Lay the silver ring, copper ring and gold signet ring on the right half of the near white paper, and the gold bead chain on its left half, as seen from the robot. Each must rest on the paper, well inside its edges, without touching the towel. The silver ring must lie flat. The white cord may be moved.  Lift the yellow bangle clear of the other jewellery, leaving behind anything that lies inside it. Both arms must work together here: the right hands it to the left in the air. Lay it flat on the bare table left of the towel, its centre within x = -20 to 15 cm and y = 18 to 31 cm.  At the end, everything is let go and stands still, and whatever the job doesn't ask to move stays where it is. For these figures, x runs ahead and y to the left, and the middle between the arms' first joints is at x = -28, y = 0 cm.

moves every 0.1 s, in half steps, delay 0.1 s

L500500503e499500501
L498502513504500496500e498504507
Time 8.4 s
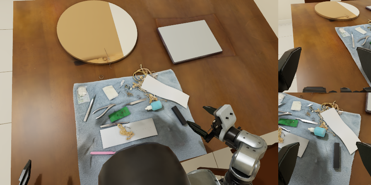C566 R568630284446557562576502565082e586627224 L436633248508528596600496493082e468642192

L496504525509500489500e496508514
L496506541514500485500e493510522
L499508557517502480500e492512531
L503510572520504474500e489514539
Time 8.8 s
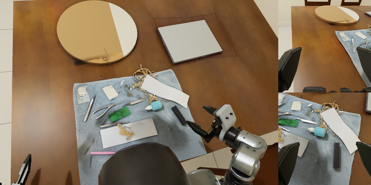C566 R568630284446557562576502565082e586627224 L435634254509521597599489493082e467644195

L506514585520506469500e487516546
L514516600518508466500e485514553
L525518614514510461500e486512560
L539520626508512461500e486510566
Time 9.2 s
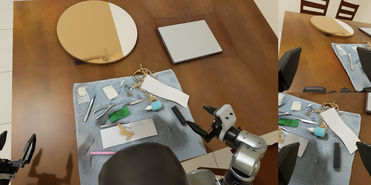C566 R568630284446557562576502565082e586627224 L435637271514509599595471489082e465646204

L554522634504516462500e486506571
L572526639497518463500e488502574
L590526639491522468500e489498579
L606528636483524475500e491492580
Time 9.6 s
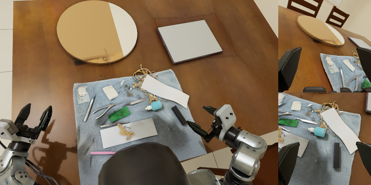C566 R568630284446557562576502565082e586627224 L445641294524505597585451482082e463647217

L621530628476524481500e492486582
L629534616471524491500e496480581
L634538601467524499500e498476579
L629544583464522510500e501470577
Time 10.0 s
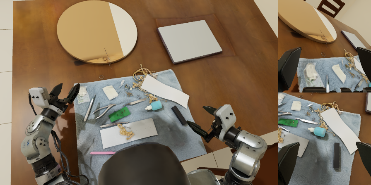C566 R568630284446557562576502565082e586627224 L465648315536519591579442481082e463644231

L619548566462518520500e503466572
L600550550463514530500e504462568
L578552538465510539500e505458563
L554548527469504546500e505456557
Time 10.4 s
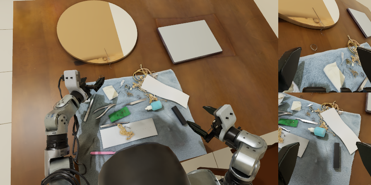C566 R568630284446557562576502565082e586627224 L483658325538546580586451487082e463638243

L527542522473500551500e507456553
L506534519477496552500e507456547
L486524518483494553500e509456543
L474512515486492550500e508460536
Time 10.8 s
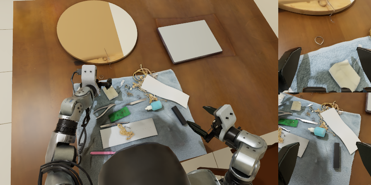C566 R568630284446557562576502565082e586627224 L485666328519568571598479494082e464631251

L461500516491490548500e507462532
L459492514495488542500e507466526
L467486513498490534500e504472520
L471480515501492526500e503476516
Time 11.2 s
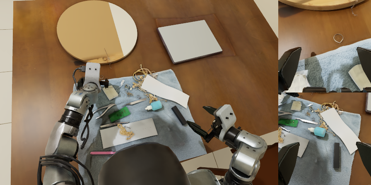C566 R568630284446557562576502565082e586627224 L478668329496574567600505501082e465626256

L484478515503496516500e502482511
L491478514504498507500e501488507
L499476514507500502500
L502474514506500500500
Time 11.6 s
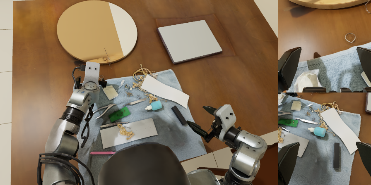C566 R568630284446557562576502565082e586627224 L475669329490575565599512503082e465625257

L505474514506502500500
L503476513506502500500
L504482510
L501488507
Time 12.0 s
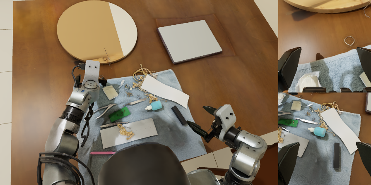C566 R568630284446557562576502565082e586627224 L475667330490574566599512502082e466624257

L500490506
L500494503
hold
hold
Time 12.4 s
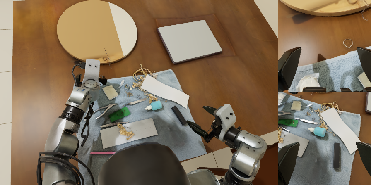C566 R568630284446557562576502565082e586627224 L476666330490573567599511502082e466624257

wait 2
L498500504501498501500e504500502
L494502511503492500500e511500504
L487508519504486499500e524498509
L482514522506482498500e532498512
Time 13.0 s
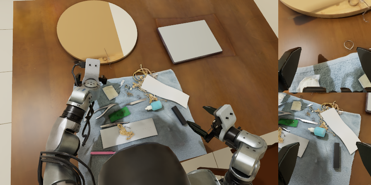C566 R568630284446557562576502565082e586627224 L475666332488572568599511505082e468624258

L479524519504480499500e537496512
L481532512501482501500e542494511
L489538502498486504500e543492513
L495540494497490505500e539492508
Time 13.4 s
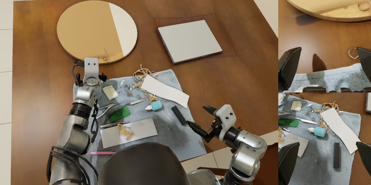C566 R568630284446557562576502565082e586627224 L473670335482572567598510515082e474623260

L499536490496494504500e532494506
L501526492e522494504
L499514493e511498501
L499508496
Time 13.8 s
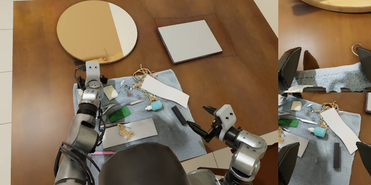C566 R568630284446557562576502565082e586627224 L474674334480572566598511518082e478621261

L502506496
L502508496
L503508495
L503506495
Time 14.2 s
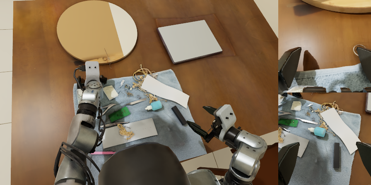C566 R568630284446557562576502565082e586627224 L473674334479572566598511518082e478622261

L503506495
L502506496
L502506496
L499506496
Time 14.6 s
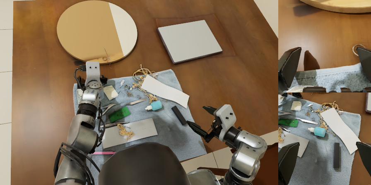C566 R568630284446557562576502565082e586627224 L474674334479572566598512518082e478622261

L502506496
L500506497
L500506497
L497506497
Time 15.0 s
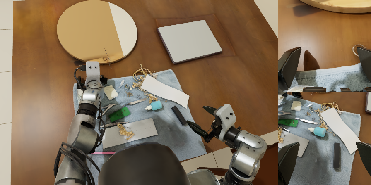C566 R568630284446557562576502565082e586627224 L474674334479572566598512518082e478622261

L500504497
L499504496
L500504497
L500502497
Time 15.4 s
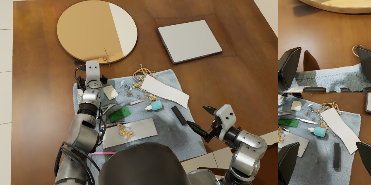C566 R568630284446557562576502565082e586627224 L474674334479572567598512518082e478621261

L476504494497494500500e492500499
L430508487498482494500e465506494
L369510472495464488500e436506487
L328510457495454486500e414508478
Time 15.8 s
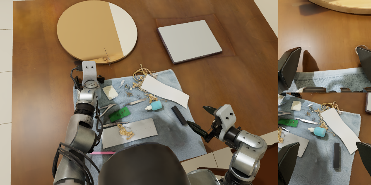C566 R568630284446557562576502565082e586627224 L459675332474573563595508530082e472622260

L345508448495458483500e414506472
L395506457497472487500e438504475
L455504476499488493500e468504485
L491502492
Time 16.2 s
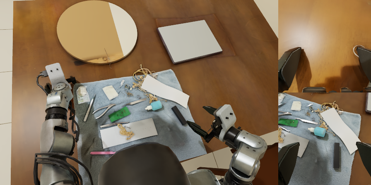C566 R568630284446557562576502565082e586627224 L442675326470576558590502544082e463622257

L496502496
L497502497
L496502498
L495502497
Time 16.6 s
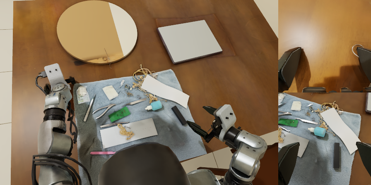C566 R568630284446557562576502565082e586627224 L442675326470576558590502544082e462623256

L496502496
L497502497
L496502498
L497502497
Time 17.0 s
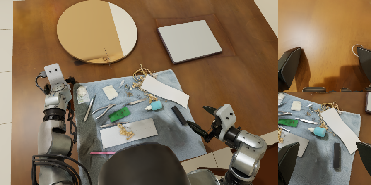C566 R568630284446557562576502565082e586627224 L442675326470576558590502544082e462623256

L497500497
L497500497
L497502497
hold
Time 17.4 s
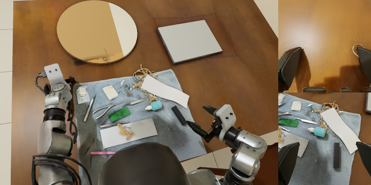C566 R568630284446557562576502565082e586627224 L442675325470576558590502544082e462623256

L497502497499498501460
L499502499499498501460
L497502497499498501460
L499502499499500499460
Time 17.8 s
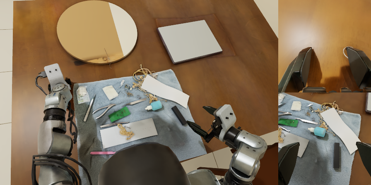C566 R568630284446557562576502565082e586627224 L442675325469576558589502545032e462623256

L499500499500500500461
L496502498500500500476
L499500499500500500495
hold
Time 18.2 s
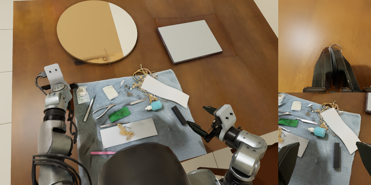C566 R568630284446557562576502565082e586627224 L442675325469576557589503545001e462623256

hold
hold
L501482499
L506460498
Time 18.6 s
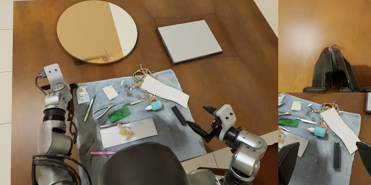C566 R568630284446557562576502565082e586627224 L441675323468577555589505546001e460624255

L523442496
L544426504507504496500
L541432517513504497500
L526452520511502498500
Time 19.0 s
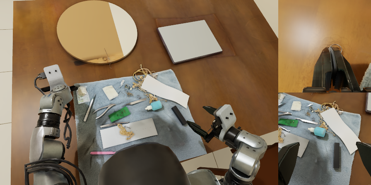C566 R568630284446557562576502565082e586627224 L445669321468579553589506545001e457625252

L510470520511500498500
L506476519510500496500
L507474520510500496500
L507474520510500496500
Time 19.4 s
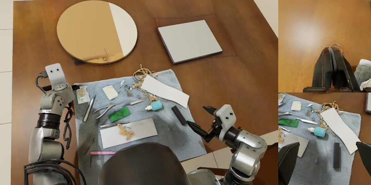C566 R568630284446557562576502565082e586627224 L445669321468578553589506545001e456625252

L506478516509500498500
L505486512507502499500
L504492507
L501496504
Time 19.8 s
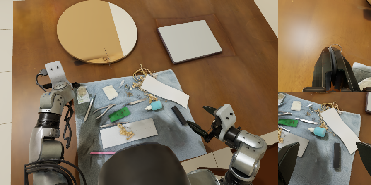C566 R568630284446557562576502565082e586627224 L446666323469577556589503545001e456625252

hold
hold
hold
hold
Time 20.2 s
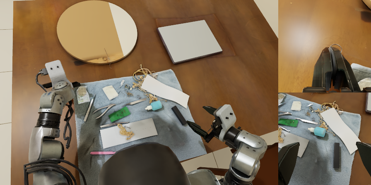C566 R568630284446557562576502565082e586627224 L446666323469576557589503545001e457625252

L511502501499504501500e501500501
L549502507499520501500e507504502
L606502511500544503500e515510502
L670504508501570501500e522516504
L710506488500588503500e528520502
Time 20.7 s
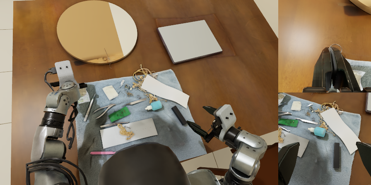C566 R568630284446557562576502565082e586627224 L466666325486576564598503518001e460627253

L741512456497602503500e534522502
L754512420497610503500e537524502
L747510384499612501500e537524499
L726506354497610500500e536522498
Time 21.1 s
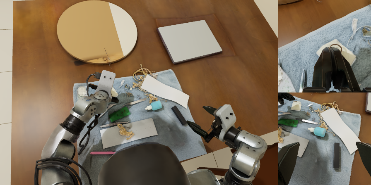C566 R568630284446557562576502565082e586627224 L504667314522576561593503463001e464629253

L690502340497600500500e534520496
L649500345497586500500e531518496
L606500366497568500500e524514494
L564500409499544499500e516510497
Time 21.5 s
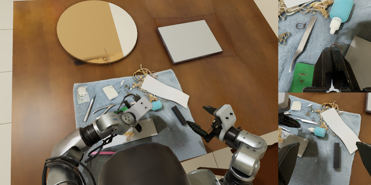C566 R568630284446557562576502565082e586627224 L532666289551576540560501420001e469632253

L530500452499522499500e507506496
L513502481499508499500
L506502492
L505502493
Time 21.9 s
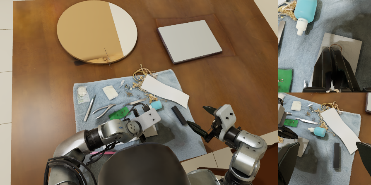C566 R568630284446557562576502565082e586627224 L535666284554576535553502415001e470633253

L504500496
L504500496
hold
hold
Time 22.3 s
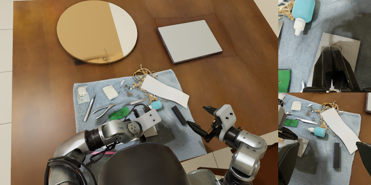C566 R568630284446557562576502565082e586627224 L536666283554576534552501415001e471633253

hold
hold
L501510499e500504497
L504530499e502510493
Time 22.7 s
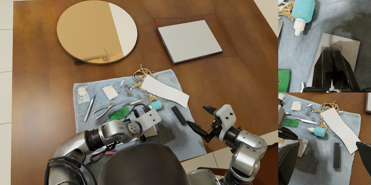C566 R568630284446557562576502565082e586627224 L536666283555576534553501415001e471633252

L506538498e503510492
L504528499e503506495
L503512500
hold
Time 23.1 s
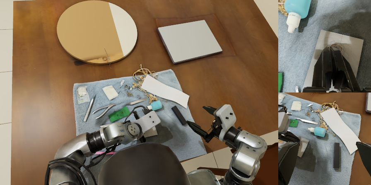C566 R568630284446557562576502565082e586627224 L537671283555576535553501415001e471634251

hold
hold
hold
L500488500500500500537
L500476500500500500537
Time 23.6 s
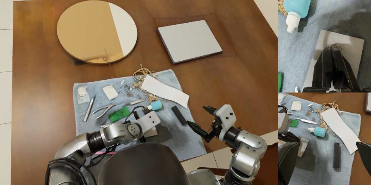C566 R568630284446557562576502565082e586627224 L537671283555576535553501415010e471634251

L499468501500500500527
L499470501499502499508
L494472508
L492470512
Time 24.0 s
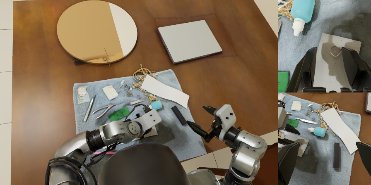C566 R568630284446557562576502565082e586627224 L536666284555576535553502415036e471633253

L492480509
L496490501
L497496500
hold
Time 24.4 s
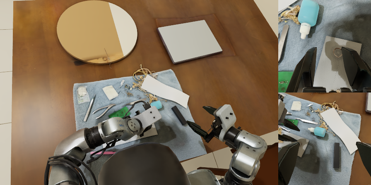C566 R568630284446557562576502565082e586627224 L536664285555576535552501415036e471631254

hold
hold
hold
hold
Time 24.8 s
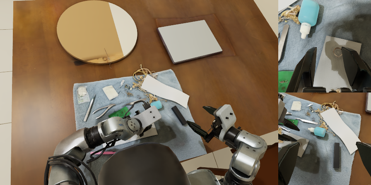C566 R568630284446557562576502565082e586627224 L535664285555576535552501415036e471631254

L498500510500494500500e503500500
L495498537500478500500e510498505
L486496571501458499500e518494508
L473494599500438497500e525490513
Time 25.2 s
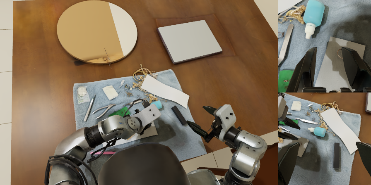C566 R568630284446557562576502565082e586627224 L535663290551576540561502421036e472631255

L455500612496424498500e530488513
L439508607490416501500e533486513
L428516590486414505500e533486513
L425522566483422507500e531486510
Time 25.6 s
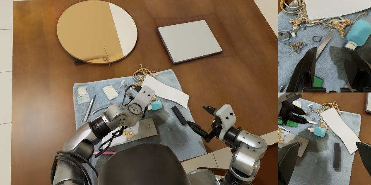C566 R568630284446557562576502565082e586627224 L526664308527578556590500456036e477629257

L434524540483436507500e525488507
L452520521487456506500e515492505
L475510508493478504500e508496503
L493502504497492503500
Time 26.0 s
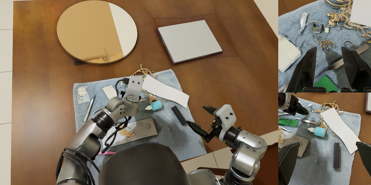C566 R568630284446557562576502565082e586627224 L517667314507584554599501485036e480627258

hold
hold
hold
hold
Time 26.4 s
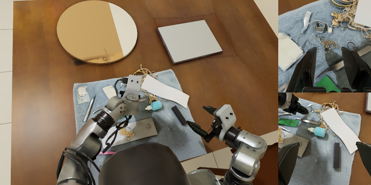C566 R568630284446557562576502565082e586627224 L517667314507584554599501486036e481627258

hold
hold
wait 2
L501510501e503502500
L507532507e513500499
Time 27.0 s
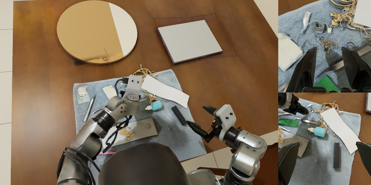C566 R568630284446557562576502565082e586627224 L517668314506584554599502485036e482627258

L508548512e520500498
L502546514e520500498
L496526511e510500499
L495510507
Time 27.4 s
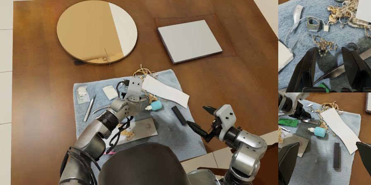C566 R568630284446557562576502565082e586627224 L519674315507584554599501485036e484627258

L494508500
L493508498
L493508498
L493508498
L493508498
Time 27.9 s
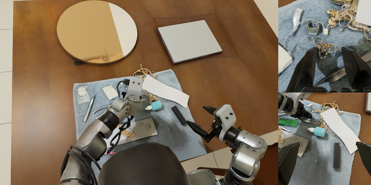C566 R568630284446557562576502565082e586627224 L519674316507583555599501485036e485626258

L495506497
L495506497
L496506496499498501486
L496506496499498501486
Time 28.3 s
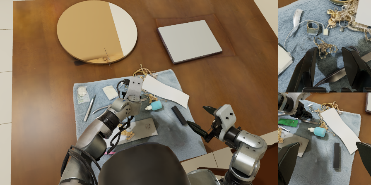C566 R568630284446557562576502565082e586627224 L519674316508583555599501485032e485627258

L495506497499498501491
L493506498499498501494
L493506498499498501494
L493506498499500501494
L492486494499500501504
L491466492
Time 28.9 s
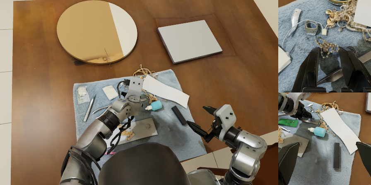C566 R568630284446557562576502565082e586627224 L519674316507583555599501485028e484627258

L490446480
L503432470500502494500
L510448478502504493500
L513466491502502493500
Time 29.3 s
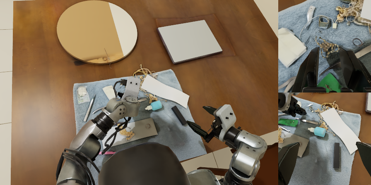C566 R568630284446557562576502565082e586627224 L515667312504584554599504486028e480628257

L513482499503502495500
L511486501503500495500
L513486502502502493500
L511488504
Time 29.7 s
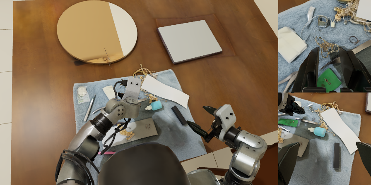C566 R568630284446557562576502565082e586627224 L515666311504584554599504486028e479629257

L510490502
L504494502
L504494502
L503496503
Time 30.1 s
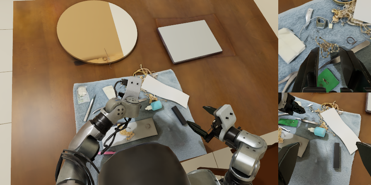C566 R568630284446557562576502565082e586627224 L516665311506584554599502486028e479629257

hold
hold
hold
hold
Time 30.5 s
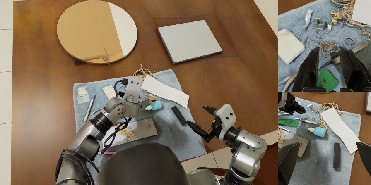C566 R568630284446557562576502565082e586627224 L516664312507584554599501486028e478629257

L497500500e499502499
L492500497e492506497
L483500493504502499500e479510492
L477502486506504498500e467516487
L472502480506506498500e457520482
L474500470506508498500e455520476
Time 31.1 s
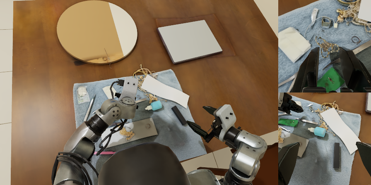C566 R568630284446557562576502565082e586627224 L512665310508582556599501485028e474631255

L470500460506510498500e447520470
L468502448507514499500e441520464
L473502436504516499500e440518457
L476502425503520500500e442514452
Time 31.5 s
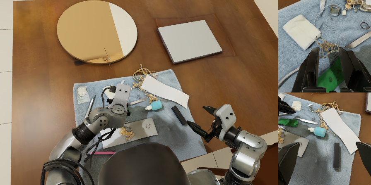C566 R568630284446557562576502565082e586627224 L505666302511580559598501480028e464634249

L481500415501522501500e442510450
L483502408500524500500e445504447
L489500403497524500500e450500446
L492500400496524501500e454496448
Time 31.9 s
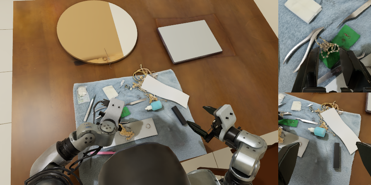C566 R568630284446557562576502565082e586627224 L501666288517580557595502468028e455635240

L498498403494524502500e460494452
L497500409493522501500e467492457
L499500421492520499500e473492463
L498500435493516501500e479492470
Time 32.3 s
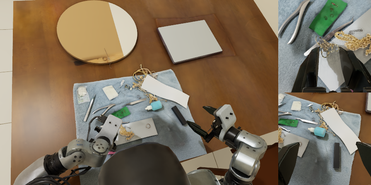C566 R568630284446557562576502565082e586627224 L500665273523582553590502457028e448634233

L502500453494510500500e488494481
L500502473496506501500e494498490
L498506486
L498506491
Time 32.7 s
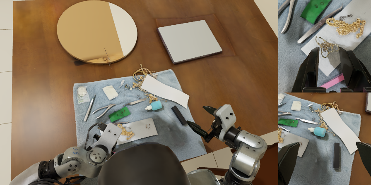C566 R568630284446557562576502565082e586627224 L500665269526582551588502452028e446633231

L498506491
L498506491
L498506491
L499504493
L499504496
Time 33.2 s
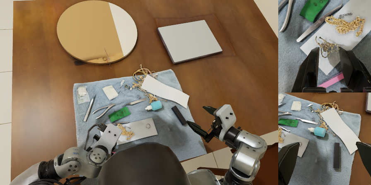C566 R568630284446557562576502565082e586627224 L500665268526583550588501452028e446633230

L497502497
hold
hold
hold
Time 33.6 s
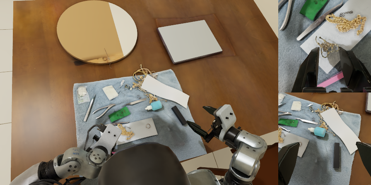C566 R568630284446557562576502565082e586627224 L500665268525583550588502452028e446633230

hold
L501508501e502504496
L501524501e502508487
L499540501e503510482
L497538503e501508483
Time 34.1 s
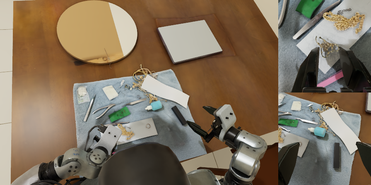C566 R568630284446557562576502565082e586627224 L500669266527584548587500452028e447634229

L497520505e501504492
L498508507
L497502505
L498502504
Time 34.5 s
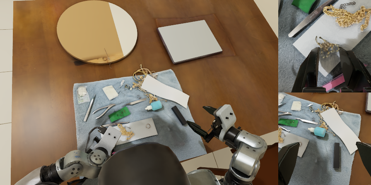C566 R568630284446557562576502565082e586627224 L500671267526583549588501452028e447634227

L498500504
L498500504
hold
hold
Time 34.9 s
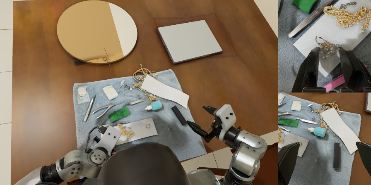C566 R568630284446557562576502565082e586627224 L500671267526583549588501452028e447634227

L499498501500498500514
L500494500500498500506
L503478503
L504460504
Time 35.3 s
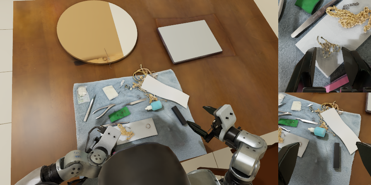C566 R568630284446557562576502565082e586627224 L500669268524583550589502454035e447634229

L508458509
L508464509
L505480506
L501492501
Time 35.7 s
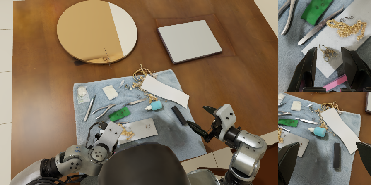C566 R568630284446557562576502565082e586627224 L501664270525583550588502453035e447633233

hold
hold
hold
L503500503e500500500
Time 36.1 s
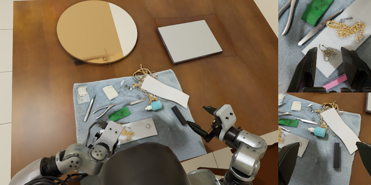C566 R568630284446557562576502565082e586627224 L501664270525583550588501453035e447632233

L502502511500500497500e502500506
L504504526500498497500e506502510
L506506543503494497500e510502518
L508506557506492498500e517502525
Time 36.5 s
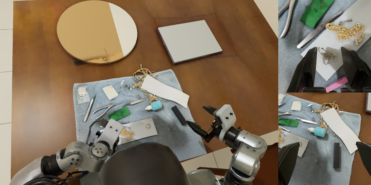C566 R568630284446557562576502565082e586627224 L502664273527583549589499454035e448633235

L509510567504490496500e519502528
L510510574504488496500e525500534
L510510584504488496500e529498539
L510510587504488496500e531496542
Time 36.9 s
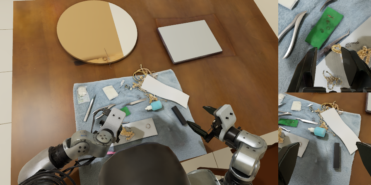C566 R568630284446557562576502565082e586627224 L505666285526581553591498458035e453633241

L511510591504488496500e534494542
L511508591504490496500e537490542
L513504590506490498500e541486544
L512504586506492500500e543484542
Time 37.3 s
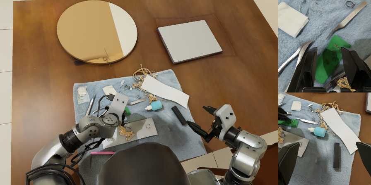C566 R568630284446557562576502565082e586627224 L508667300526579555593495463035e460631249

L512502580504494502500e544480541
L512502574504496502500e546478537
L511500567504496504500e543476534
L509498561504496504500e543476531
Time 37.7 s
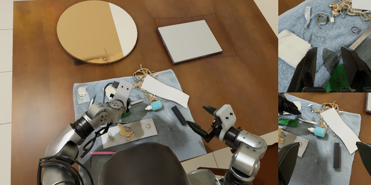C566 R568630284446557562576502565082e586627224 L512668312525578557593496464035e467628255

L507498553502498506500e542474527
L506498546502500506500e538476522
L505494539504500507500e534476518
L505494533505500506500e529480515
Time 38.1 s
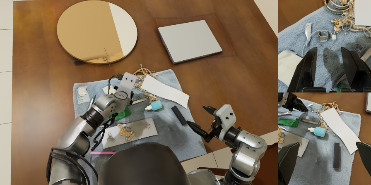C566 R568630284446557562576502565082e586627224 L514668319523579557593498464035e474624259

L503494527504502504500e523482511
L502494520504502504500e518486508
L499492514504502504500e512488505
L499490511e507492505
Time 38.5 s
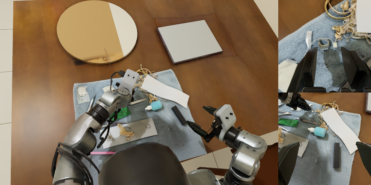C566 R568630284446557562576502565082e586627224 L515669322522579556593500464035e478622261

L501490510
L501490507
L501490507
L504488507
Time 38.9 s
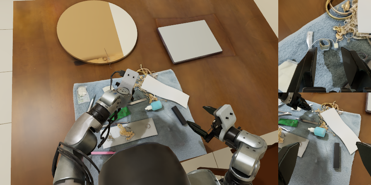C566 R568630284446557562576502565082e586627224 L515668322522579557593500464035e478622261

L502490506
L501494504
hold
hold
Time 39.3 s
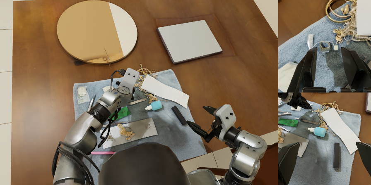C566 R568630284446557562576502565082e586627224 L515667323522579558593501463035e479621261

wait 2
L498504504500500500492
L498508510500500500492
L498512513499498501494
L496512511
L495512510
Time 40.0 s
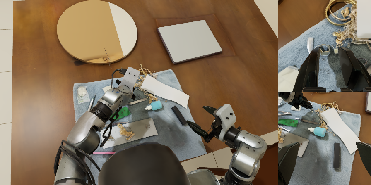C566 R568630284446557562576502565082e586627224 L516668324522579558593501463026e481620262

L494512508
L492512509
L494508505
L496508504
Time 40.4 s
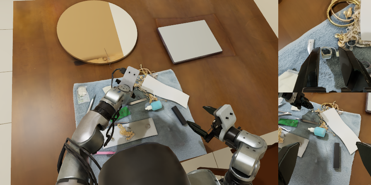C566 R568630284446557562576502565082e586627224 L516670326522579558593501464026e483619262

L496510501
L493514501
L497514500
L496516498
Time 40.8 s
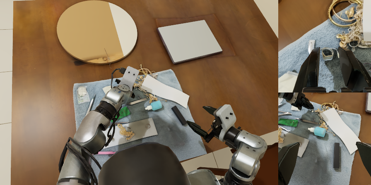C566 R568630284446557562576502565082e586627224 L515671326522579558593501464026e485619262

L496518498
L496518498
L496514498
L494508500
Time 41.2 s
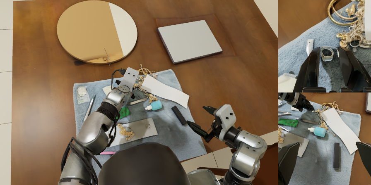C566 R568630284446557562576502565082e586627224 L515673326522579558593501464026e486619262

L496504498
L496502498
hold
L495506497
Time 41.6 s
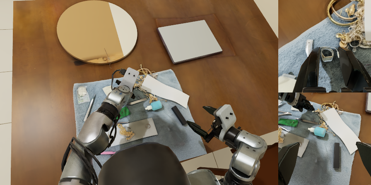C566 R568630284446557562576502565082e586627224 L516673326522578558593501463026e486619261

L497506497
L499504499
hold
hold
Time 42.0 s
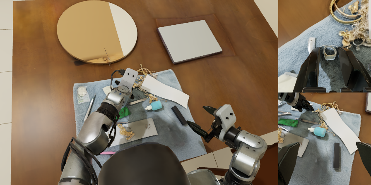C566 R568630284446557562576502565082e586627224 L515674326521579558593502464026e486620261

hold
hold
L500500500501500499486
L500500500501500499486
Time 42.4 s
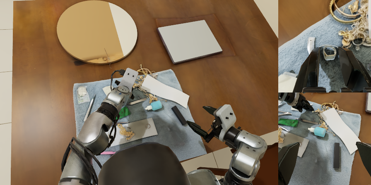C566 R568630284446557562576502565082e586627224 L515674326521579558593501464021e486620261

L503498500501502499491
L499498501500500500494
L499500501500500500495
L497500503500500500495
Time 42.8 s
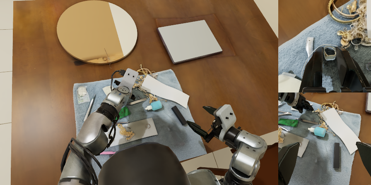C566 R568630284446557562576502565082e586627224 L515674326522579558593501464018e485620261

L499478499500500500505
L500458494
L511454485
L519464476
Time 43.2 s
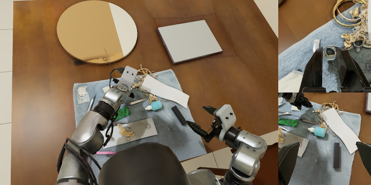C566 R568630284446557562576502565082e586627224 L514668326520578559593503464018e482620262

L515480481
L509490489
L506498495
L503500497
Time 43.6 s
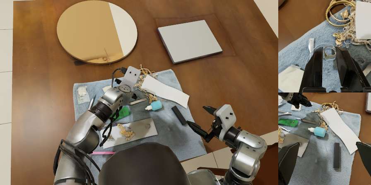C566 R568630284446557562576502565082e586627224 L516666324521578558593502463018e480620262

hold
hold
L503500497500502497500e497502500
L512494495503512497500e492502499
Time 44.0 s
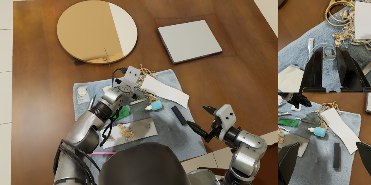C566 R568630284446557562576502565082e586627224 L516666324521579558593502463018e479620262

L523486490509526498500e485504498
L535482482513542499500e479504497
L542482469516554500500e472506495
L547484451514564501500e465506494
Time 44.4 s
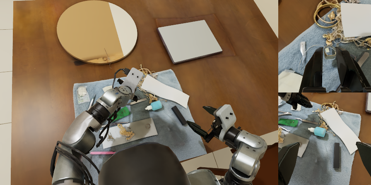C566 R568630284446557562576502565082e586627224 L521663321536575556584501445018e475621261

L550488429513572502500e462506491
L547494408510576505500e462506491
L539504391504578507500e460506488
L530510377499578508500e463504488
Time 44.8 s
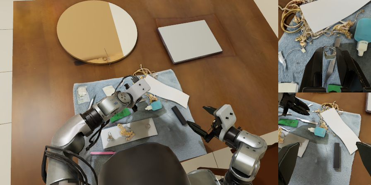C566 R568630284446557562576502565082e586627224 L528662306556573539553504415018e469622259

L516514374495574510500e466504485
L502516378495566510500e467504487
L497512391494556508500e472504487
L494510415495544507500e481502490
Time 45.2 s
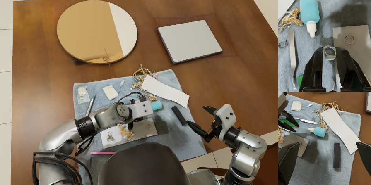C566 R568630284446557562576502565082e586627224 L529665285563577511515502401018e463622257

L496506445497530505500e489502494
L496504477500514503500e495500497
L498500494
hold
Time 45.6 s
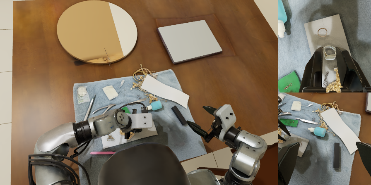C566 R568630284446557562576502565082e586627224 L528666277562579501502500400018e461622256

L501498504
L501498504
L500498506
L500498506
L500498506
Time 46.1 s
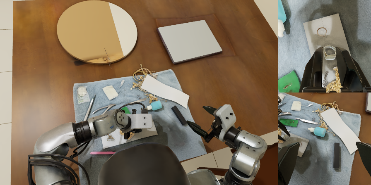C566 R568630284446557562576502565082e586627224 L529666277562579502502500400018e461622256

L498500504
hold
hold
hold
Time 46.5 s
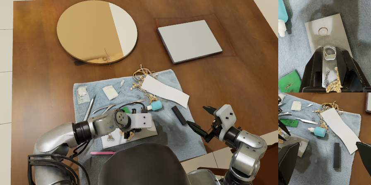C566 R568630284446557562576502565082e586627224 L528666278562578502502501400018e461623256

hold
L499512501e501504499
L496536501e502514493
L493548501e502518490
L496534498e502512493
L500514500
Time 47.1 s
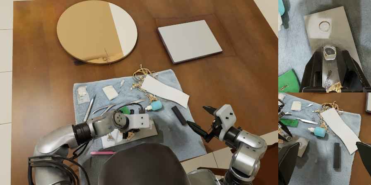C566 R568630284446557562576502565082e586627224 L527672278562578503503501400018e461624255

L503504497
L502502496
L503500495
L503500495
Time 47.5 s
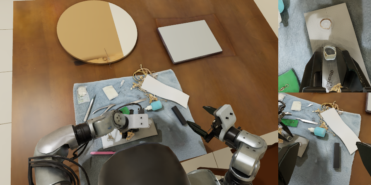C566 R568630284446557562576502565082e586627224 L527672279562578503503501400018e461625255

L502500496
hold
hold
L501496499500500500514
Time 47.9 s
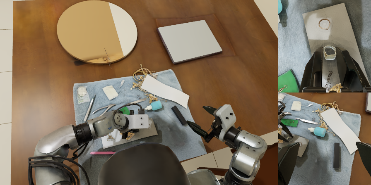C566 R568630284446557562576502565082e586627224 L527672278562579502503501400018e461625255

L501494499500500500510
L500478500500500500507
L500460503
L501456501
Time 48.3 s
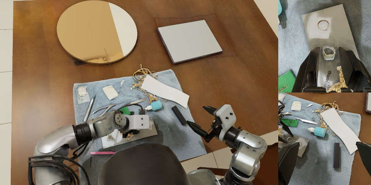C566 R568630284446557562576502565082e586627224 L528669278562579502501502400028e461624255

L499464501
L500478500
L499488501
L500496503
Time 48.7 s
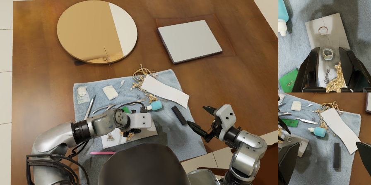C566 R568630284446557562576502565082e586627224 L528665277562579502502501400028e460622256

L498496504
L498496504
L498496504
L498498504
hold
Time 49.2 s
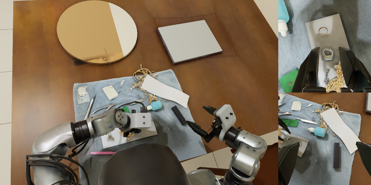C566 R568630284446557562576502565082e586627224 L528664278562578502502501400028e460621256

hold
hold
hold
hold
R493506507499500499460 L493494501500498500500
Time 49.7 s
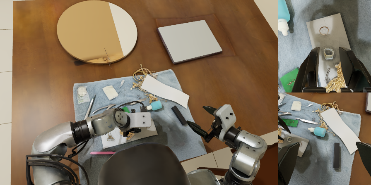C566 R568630284446557562576502565082e586627225 L528664278562579502502501400028e460621256

R486512515499502499460 L484490503503496500500
R479516521497502497460 L479486503504496499500
R479518521496502496463 L479486503506496500500
R480520520495502497475e506494516 L480486504504496499500
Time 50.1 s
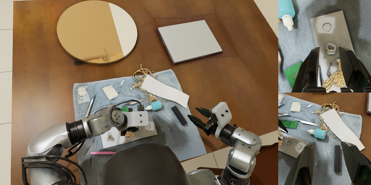C566 R565632287447558562577502564023e586628227 L524662280562578506505504400028e457620255

R480522520495502497489e508494515 L480488502504496499500
R473520518 L479486503504496499500
R476520518496500498500 L482488500504496499500
R478518520495502497500 L482488500504496499500
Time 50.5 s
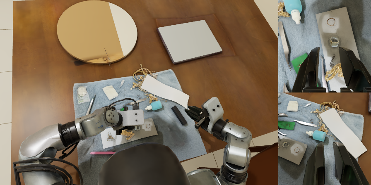C566 R562635291449560561578502563012e587628231 L520660281562578511509507401028e453618253

R479520519495502497500 L480488502504496499500
R479520519495502497500 L479488503504496499500
R479520519495500497500 L480488502504496499500
R479520521496502496500 L480488502504496499500
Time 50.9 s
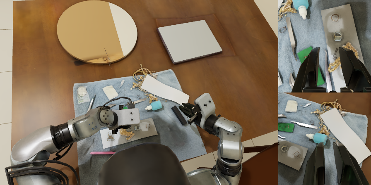C566 R558638294449562560578502563012e586629236 L516658282561578515512510401028e450617251

R482520522496502496500 L480488502503496497500
R482520522496502496500e497498524 L481488503503494497500
R482520522496502496500e499496523 L483488502503496497500
R475520517495500497500 L482488500504496499500
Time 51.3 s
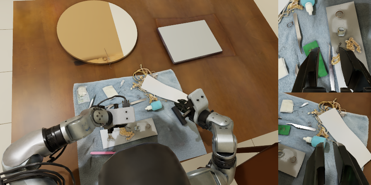C566 R555641298453565560579501561012e584630240 L512655283561577519515512402028e447616249

R475518520 L479488503504496499500
R478518520496502498500 L480488502504496499500
R478520520496502498500 L480488502504496499500
R478520520495502497500 L480488502504496499500
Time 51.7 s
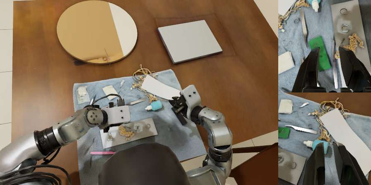C566 R551643301453566559579502561012e583630245 L508653284560576524518516403028e445614247

R479518521496502496500 L479488503504496499500
R476518521 L479488503503496497500
R476518518496500498500 L481488503503496497500
R476516521 L481488503503496497500
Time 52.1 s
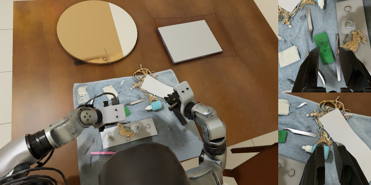C566 R548647305456569558580501560012e580631249 L504651285560575528521518404028e442612244

R476514521497500497500 L480488502504496499500
R477516523 L479488503504494499500
R476514524499500496500 L479488503504496499500
R473514524497500497500e489494523 L479488503504496499500
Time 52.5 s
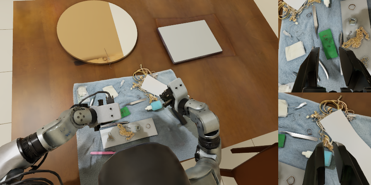C566 R544650308457571556580502559012e577631253 L500648286560574532524521405028e440611241

R476512527e488494526 L477490504504494499500
R470514521496498498500 L479490503504494499500
R472512522 L480490504504496499500
R475512522500500497500 L478488506504496499500
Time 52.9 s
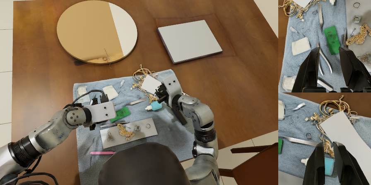C566 R541653312459573555581502559012e575631256 L496646287559573536528524407028e438609238

R477512525500502497500 L477488504504496499500
R476510527500502497500 L474490507504494499500
R476510527e489490523 L476490506504494499500
R476510527500500497500e491488524 L476490506504494499500
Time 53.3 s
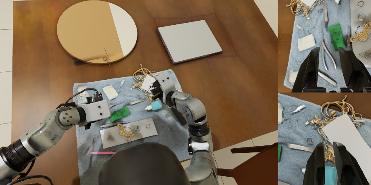C566 R538656316462575555582500557012e572631260 L492643288558571539530527408028e437608235

R470510524499498499500 L474490507503494500500
R467508523 L476490506501494499500
R469508522500500497500 L476490506503494497500
R479500519 L483494505
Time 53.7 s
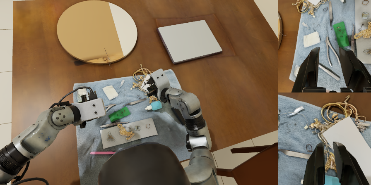C566 R534660319463577553582501557012e570630263 L488641289557570544533529410028e436606232

R482500519e492488518 L484494503501496499500
R483500520501500499500e496486517 L484494503503496500500
R475500520 L480494504503494500500
R475498520 L483496505
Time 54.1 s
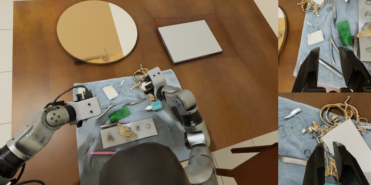C566 R532662322466578552583500555012e568629265 L486639290556568546535531411028e435605230

R475498517503498500500 L483496505501494499500
R478496517 L484498503
R481494517 L484498503
R485494519504498499500 L486498502500496500500
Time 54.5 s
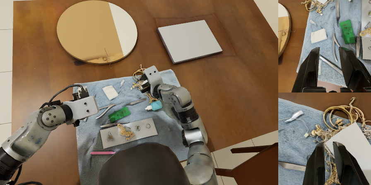C566 R530663323466579552583500555012e566629267 L484638291556568548536532412028e435604229

R481492517 L486498502
R482492516 L487500501500496500500
R482490513503498500500 L490500501
R484488515 L489500502
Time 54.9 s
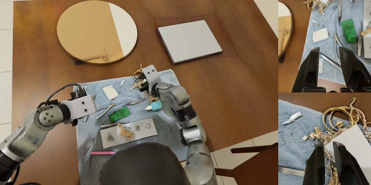C566 R529664324467579551583499555012e565628268 L483637291555567549537533413028e435604229

R482490513 L489500502500496500500
R485490513 L489500502
R482488516e495486512 L489500502
R481488514 L489500502500496500500
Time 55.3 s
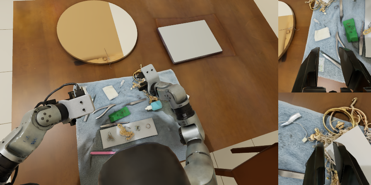C566 R529665326468580551584498555012e563628269 L482637291555567550538533413028e435603228

R479488513503498503500 L487500501
R479488513 L487502501
R479488513 L489502502501496499500
R479488513 L489502502
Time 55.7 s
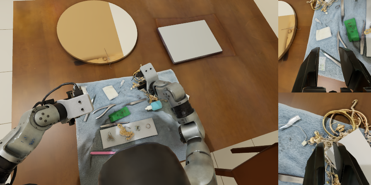C566 R528666326468580551584499554012e563627270 L481636291555567551538534414028e434603227

R482488513506498500500 L489500502
R484484512 L491500502
R485484510 L492504499
R488482511 L494504500
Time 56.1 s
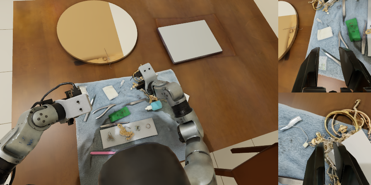C566 R527667327468580550584499554012e562627270 L480636292555566552539534415028e434603227

R488482511504496502500 L494504500
R487482509504496502500 L494504500
R493488507 L494504500
R496494504 L497502500
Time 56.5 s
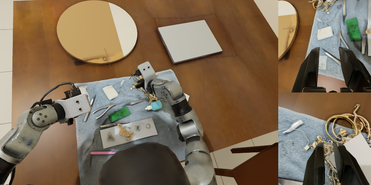C566 R526665328468580551584499555012e561626271 L479636292554566552540534415028e434603227

R497494503
R497496503
hold
hold
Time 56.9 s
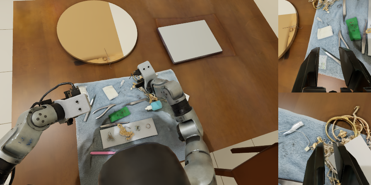C566 R525665328467579552583499555012e561626271 L479636292554566552540534415028e434603227

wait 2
R499502501e497500500
R495508510499504501500e488498505
R489516518497506503500e478496511
R484526525496508501500e468492515
R486534526494508500500e461490516
R487538525495508497500e458486516
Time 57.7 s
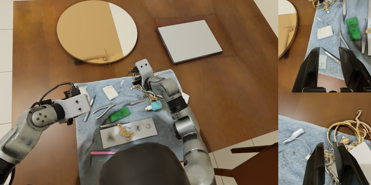C566 R522668333468580551586501552012e555624274 L479636292554566552540534415028e434603227

R492538521495508494500e458486516
R493534514496506493500e461486513
R497528508496502493500e468488509
R500520506498500494500e478490506
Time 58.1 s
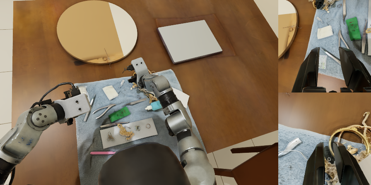C566 R520673335471581550587500549012e550622275 L479636292554566552540534415028e434603227

R503512503e487494503
R500506500
hold
hold
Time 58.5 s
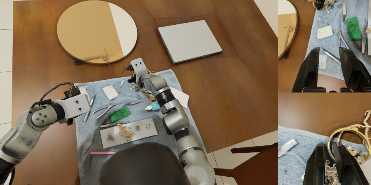C566 R521674336473582550587499549012e548622276 L479636292554566552540534415028e434603227

hold
hold
R497500500500500500488
R499500499500500500488
hold
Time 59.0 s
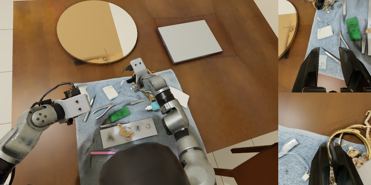C566 R520674335473582550587499549004e548622276 L479636292554566552540534415028e434603227

hold
hold
R501498499
R500494500
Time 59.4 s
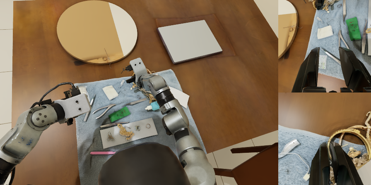C566 R520674335473582550587499550004e548621276 L479636292554566552540534415028e434603227

R497490503
R496488504
R493484507
R493482504
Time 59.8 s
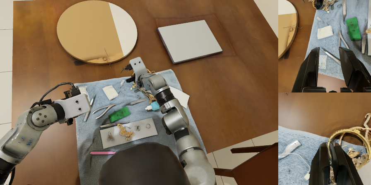C566 R519672336473582550587498550004e548621276 L479636292554566552540534415028e434603227

R494488502
R494492500
R497494503
R497494503
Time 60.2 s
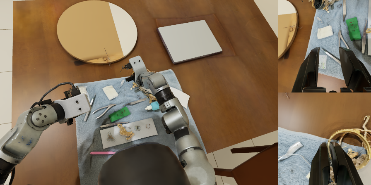C566 R519671336473582550587498549004e547620277 L479636292554566552540534415028e434603227

R499496501
R499496501
R499496501
hold
hold
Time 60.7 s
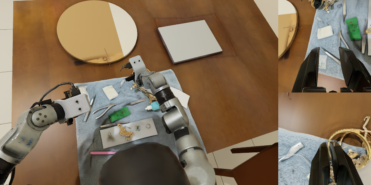C566 R519671336473582550587499549004e547620277 L479636292554566552540534415028e434603227

R497496503503498500497e499498501
R490486506507494499497e501498501
R481472512511486498497e504496502
R472456514519478497497e505496503
R462444512524468494497e510496502
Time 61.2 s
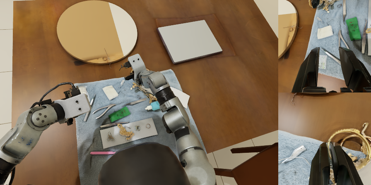C566 R515665338468578554582495556004e548619277 L479636292554566552540534415028e434603227

R453434507530460492497e514494501
R445436495530454489497e515494502
R435434480532448491497e515492502
R427436466532442488497e518492503
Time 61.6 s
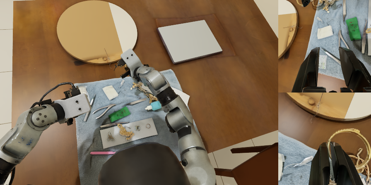C566 R507655338458571556567482572004e550618278 L479636292554566552540534415028e434603227

R424442447531438486497e518490503
R425456427526436485497e518490503
R431468409525434483497e520490501
R440482396521434481497e520490501
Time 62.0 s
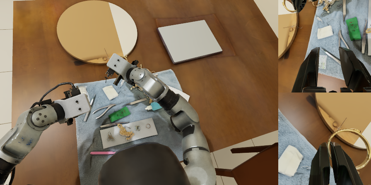C566 R495647326443567548534465587004e554616278 L479636292554566552540534415028e434603227

R450494386517434480497e518490500
R464504380511436479497e517490501
R478512381510440481497e517492498
R490516386507444481497e517492498
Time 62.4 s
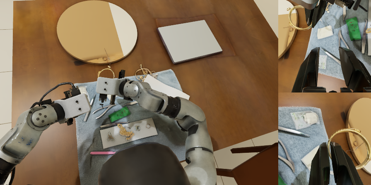C566 R489647306436571529493457590004e557614278 L479636292554566552540534415028e434603227

R500518394504450483497e514494498
R506518407502458485497e511494498
R509516423502466487497e510496499
R508512442501474492497e507498499
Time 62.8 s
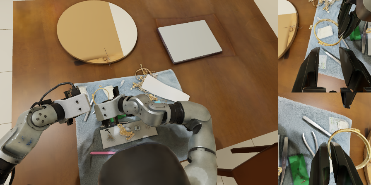C566 R490650289438577512464458584004e560613278 L479636292554566552540534415028e434603227

R506508468500486494497e506500498
R504502489e501502499
hold
R500498506
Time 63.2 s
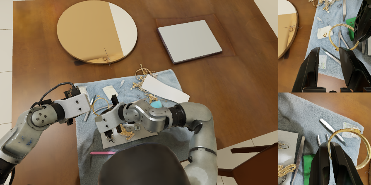C566 R491651284439579507457460581004e560612278 L479636292554566552540534415028e434603227

R498498507
R498498507
R498500507
R498498507
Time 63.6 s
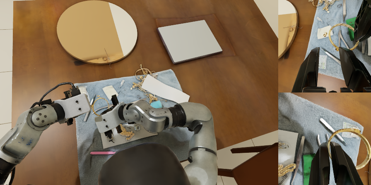C566 R491651284439579508458459581004e560612278 L479636292554566552540534415028e434603227

R498500504
R497498500
hold
hold
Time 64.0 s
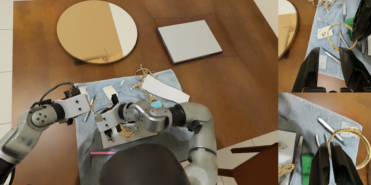C566 R491651285439579508458459581004e560613278 L479636292554566552540534415028e434603227

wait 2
L501502501e500502500
L505504506502494496500e500504503
L512508513503488492500e501510507
L517516517505482488500e502516509
L523522517502478485500e503520513
L522524518502474485500e503522513
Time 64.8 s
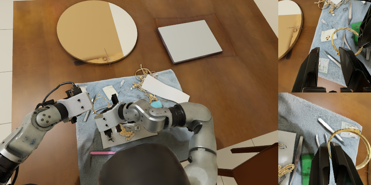C566 R491651285439579508458459581004e560613278 L482638296552560561552534422028e435606229

L520526517501472486500e505524514
L518530511499472487500e505524512
L514530507498472489500e506522510
L510528502498476491500e505520509
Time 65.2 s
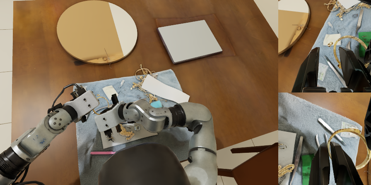C566 R491651285439579508458459581004e560613278 L484641299546556569566531431028e436609230

L507524499498482494500e505516506
L506518498497488497500e504512504
L504510496496496498500e503506503
L506508495
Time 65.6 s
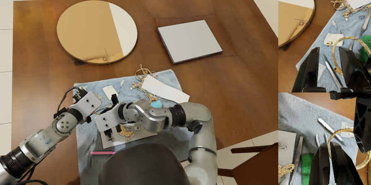C566 R491651285439579508458459581004e560613278 L485644299541555573572529437028e436611231

L504504496
L504502496
L503502497
L503502497
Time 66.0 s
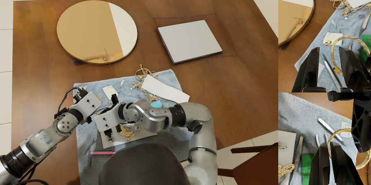C566 R491651285439579508458459581004e560613278 L485644299541556572572529437028e436611231

L503502497
hold
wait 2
L501500499500500500472
L501500499500500500472
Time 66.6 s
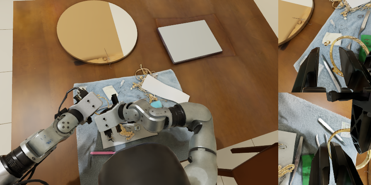C566 R491651285439579508458459581004e560613278 L485645299541556572572528437016e436611231

L500500500500500500484
hold
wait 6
R500500500500500500519
R500500500500500500519
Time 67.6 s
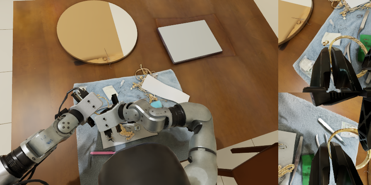C566 R491651285439579508458459581007e560613278 L485645299541556572572528437004e436611231

R500500500500500500514
hold
hold
hold
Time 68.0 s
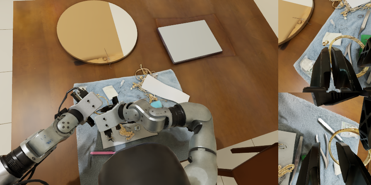C566 R491650285439579508458459581021e561612278 L485645299541556572572528437004e436611231

hold
R509482495
R516466488
R526442487
R530428492
R521448497
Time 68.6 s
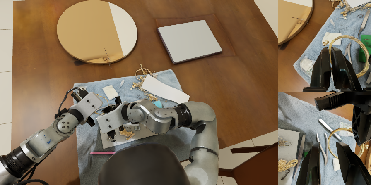C566 R494642283439579508458459581021e562610278 L485645299541556572572528437004e436611231

R511476498
R503496500
hold
hold
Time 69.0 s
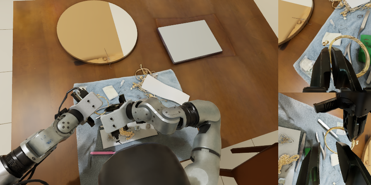C566 R495639282439578508458459581021e564607279 L485645299541556572572528437004e436611231

hold
hold
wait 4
L496502504501498499497e500504497
L482504513501494499497e500512494
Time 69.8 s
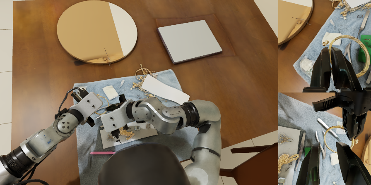C566 R495639283439579508458459581021e564607279 L485645298541556572572528437004e436612231

L460510524502490496497e502524490
L431516534500484497497e504534483
L401528536497476497497e506542476
L375538528495470497497e508546469
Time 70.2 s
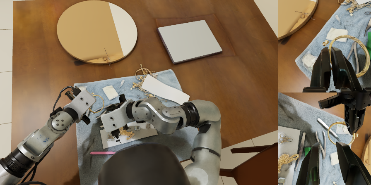C566 R495639283439579508458459581021e564607279 L474650302537557574579522443004e437618227

L349556508487462498497e510546460
L332570482482458497497e511542453
L330580455476456497497e513538451
L339584429473458497497e513532451
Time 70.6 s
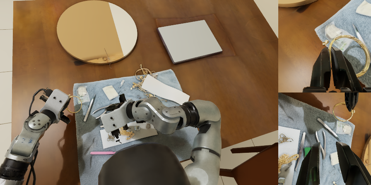C566 R495639283439579508458459581021e564607279 L451663299523565573590513459004e439625221

L361576415473462497497e513524454
L392560417476470497497e511516461
L430538442485480498497e507508475
L464518468492490499497e504504489
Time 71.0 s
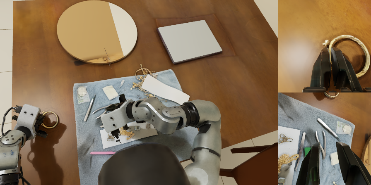C566 R495639283439579508458459581021e564607279 L432674286513574566597505475004e441629214

L485510486496496501497
L495508491
L496508493
L498508491
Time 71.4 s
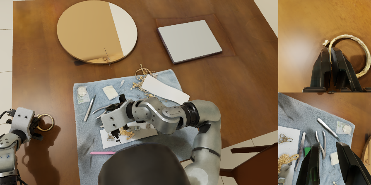C566 R495639283439579508458459581021e564607279 L431674285512574566597505477003e441629213

L498508491
L499508493
L500506494
L499506496
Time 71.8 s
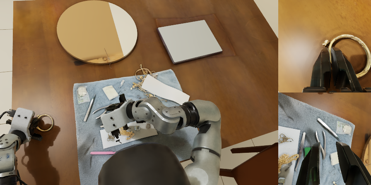C566 R495639283439579508458459581021e564607279 L430675284511575566597506477003e441629213

L500504497
L500504497
L500504497
hold
L500500497500500500519
L500500497500500500519
L500476497500500500515
L503456495
L498420480
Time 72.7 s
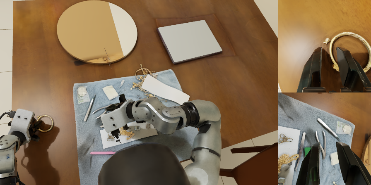C566 R495639283439579508458459581021e564607279 L430674282510577563597506477021e440627211

L496390474507500499500
L498412486509502498500
L505442506510502496500
L505472514510502496500
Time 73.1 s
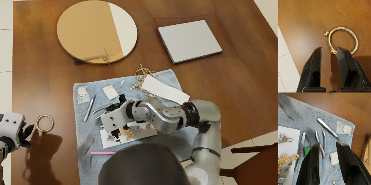C566 R495639283439579508458459581021e564607279 L429662277510577563597505478021e438621206

L502482511507500499500
L501484510506500500500
L501486510506500500500
L499490508
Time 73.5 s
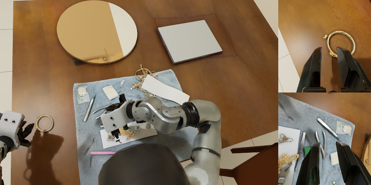C566 R495639283439579508458459581021e564607279 L429661278511576564597505478021e438621206

L500492506
L500494503
hold
hold
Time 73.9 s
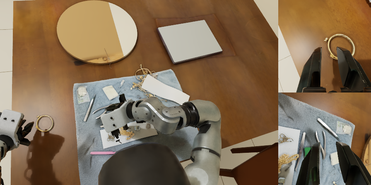C566 R495639283439579508458459581021e564607278 L429660279511575565597506478021e438621206

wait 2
R502502506499504501500e503502497
R507510526493520504500e507508496
R517524552481540506500e512516492
R531540577471562507500e515522490
R551554594466580506500e519526486
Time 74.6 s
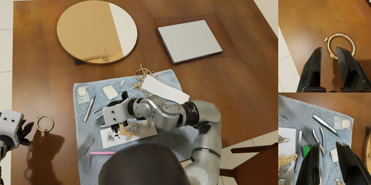C566 R499644292439578516482468593021e566610277 L429660279511575565597506478021e438621206

R576568598463592503500e521528481
R598580593460596500500e524528479
R613584577460596498500e524526479
R618582556463590495500e523522477
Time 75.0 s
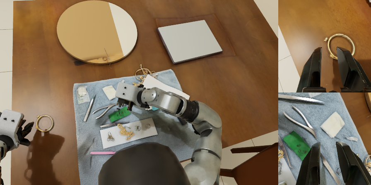C566 R515658307454584529537489592021e569614274 L429660279511575565597506478021e438621206

R611574532465580494500e520520480
R593560514472562493500e515514484
R561538505480540496500e509508489
R527518497490518498500e506504495
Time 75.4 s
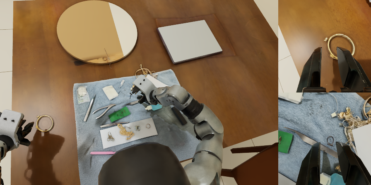C566 R529667310467589530565498576021e572617271 L429660279511575565597506478021e438621206

R509506498497506500500
R503502495
R502502496
R499500496
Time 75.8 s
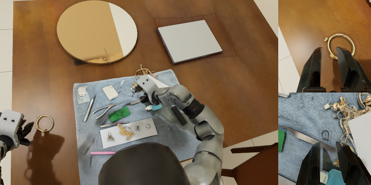C566 R530667311469590530567499574021e572617271 L429660279511575565597506478021e438621206

R499500496
R499500496
hold
hold
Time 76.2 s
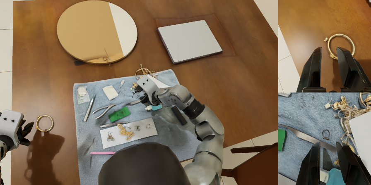C566 R530667310468590530567499574021e572618271 L429660279511575565597506478021e438621206

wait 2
R494516505499502501500e490506504
R481546514e474518507
R481560517e467522508
R489542512e476514506
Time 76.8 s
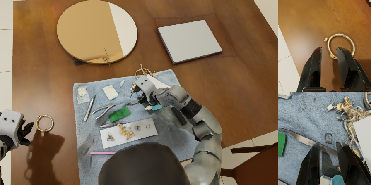C566 R527673311466590529568502573021e570619271 L429660279511575565597506478021e438621206

R501516507
R507514496499498493500
R507514493498498494500
R507514493498498494500
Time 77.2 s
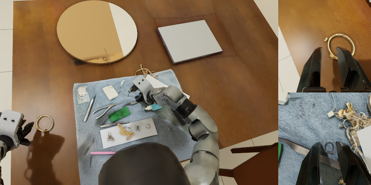C566 R526673313465589531568501574021e568620272 L429660279511575565597506478021e438621206

R507512493498498494500
R509514492498498494500
R508514491496500493500
R509512492498500494500
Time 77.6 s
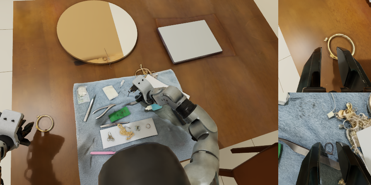C566 R526673313465589531567500574021e568620272 L429660279511575565597506478021e438621206

R511512488496500493487
R514512485496500496487
R512512484495498497493
R508512485495498497500
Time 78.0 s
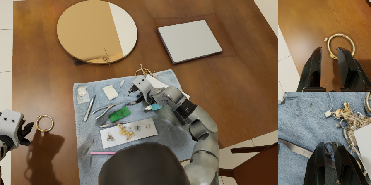C566 R527673313467589532568498574011e569620271 L429660279511575565597506478021e438621206

R507512486495500497500
R508512488495500497500
R507492483495500497500
R507472481495498497500
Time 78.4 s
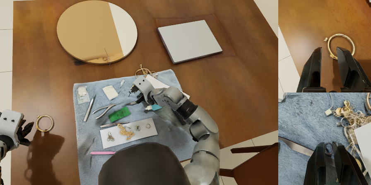C566 R527673312467589531568499574011e570619271 L429660279511575565597506478021e438621206

R506454471
R499440469
R494456476
R495476488
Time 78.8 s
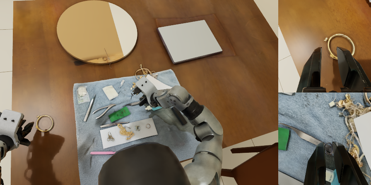C566 R529666307468590529567500574011e572618270 L429660279511575565597506478021e438621206

R497492500
R497496503
R497496503
R497496503
R497496503
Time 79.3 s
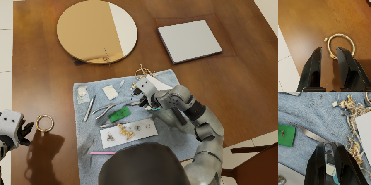C566 R528665307468590529567500574011e573618270 L429660279511575565597506478021e438621206

R499498501
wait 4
R500500497e501502499
R500504484e508506491
R504508465501498501500e517512480
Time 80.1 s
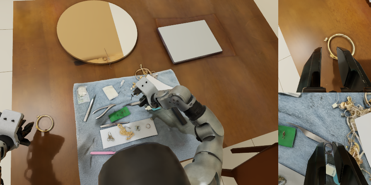C566 R528665306468590530567499574011e574618269 L429660279511575565597506478021e438621206

R505512445501494501500e528516468
R504508432503492503500e535516458
R502504421504492504500e537514454
R504498411504492504500e539512447
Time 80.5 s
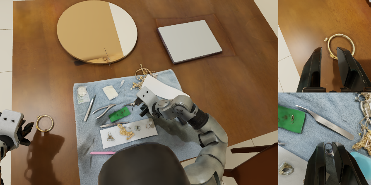C566 R530668295466590529565500576011e578621263 L429660279511575565597506478021e438621206

R504492408504492504500e536508447
R503488412501492504500e531502451
R502486421500492503500e527498458
R503488434499494501500e519496467
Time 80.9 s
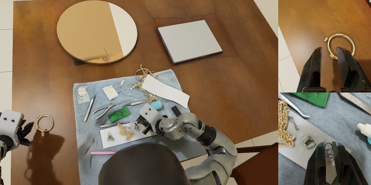C566 R531666280464588529562499579010e584622255 L429660279511575565597506478021e438621206

R502492453e514498477
R502498475e508498488
R501502486
R504506489
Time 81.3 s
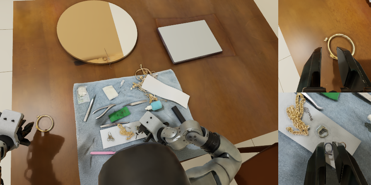C566 R531665276462588529560499580010e586621252 L429660279511575565597506478021e438621206

R504506489
R504508489
R504506489
R502506490
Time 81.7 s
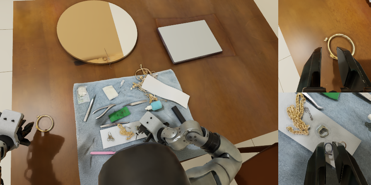C566 R531665275463588529561499580010e586621252 L429660279511575565597506478021e438621206

R502504493
R502504496
hold
hold
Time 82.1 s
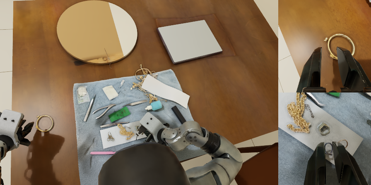C566 R531665274463589528560500580010e586622251 L429660279511575565597506478021e438621206

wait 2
R500508503e500504497
R498524507e496512493
R498538513e492518491
R499538511e495516491
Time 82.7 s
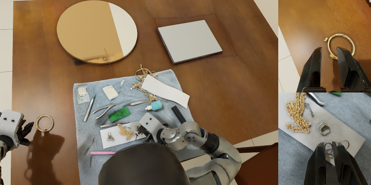C566 R531669275463589527560501580010e586623251 L429660279511575565597506478021e438621206

R501522510e498508494
R501508504
hold
hold
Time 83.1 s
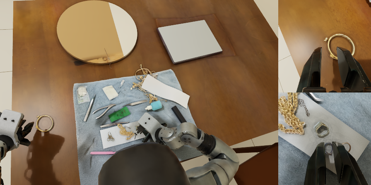C566 R532671276463589527560500580010e585624250 L429660279511575565597506478021e438621206

hold
R499496501501498501512
R499492501501498501512
R499476501501500501508
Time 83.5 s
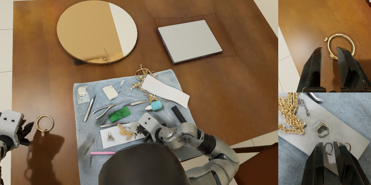C566 R531671276463589527560500580021e585623251 L429660279511575565597506478021e438621206

R499462501
R497450500
R497446500
R499444499
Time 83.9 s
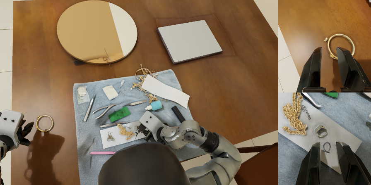C566 R531664276463588529560499580022e586619253 L429660279511575565597506478021e438621206

R497446497
R497464497
R496484493
R491500490494500505500
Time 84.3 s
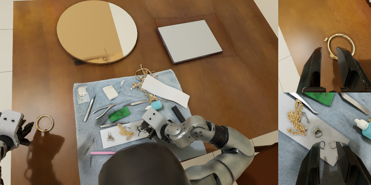C566 R532657277463588529560499580022e588611256 L429660279511575565597506478021e438621206

hold
hold
hold
hold
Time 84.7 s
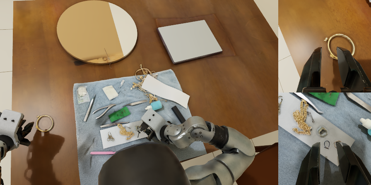C566 R531657276462588528560500580022e588611256 L429660279511575565597506478021e438621206

hold
hold
hold
hold
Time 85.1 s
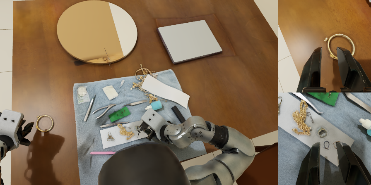C566 R531657276462588528560500580022e588611256 L429660279511575565597506478021e438621206

hold
hold
hold
hold
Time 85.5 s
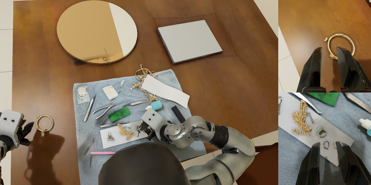C566 R531657276462588528560500580022e588611256 L429660279511575565597506478021e438621206

hold
hold
hold
hold
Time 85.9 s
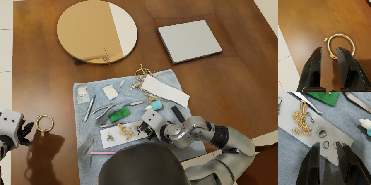C566 R531657276462588528560500580022e588611256 L429660279511575565597506478021e438621206

done
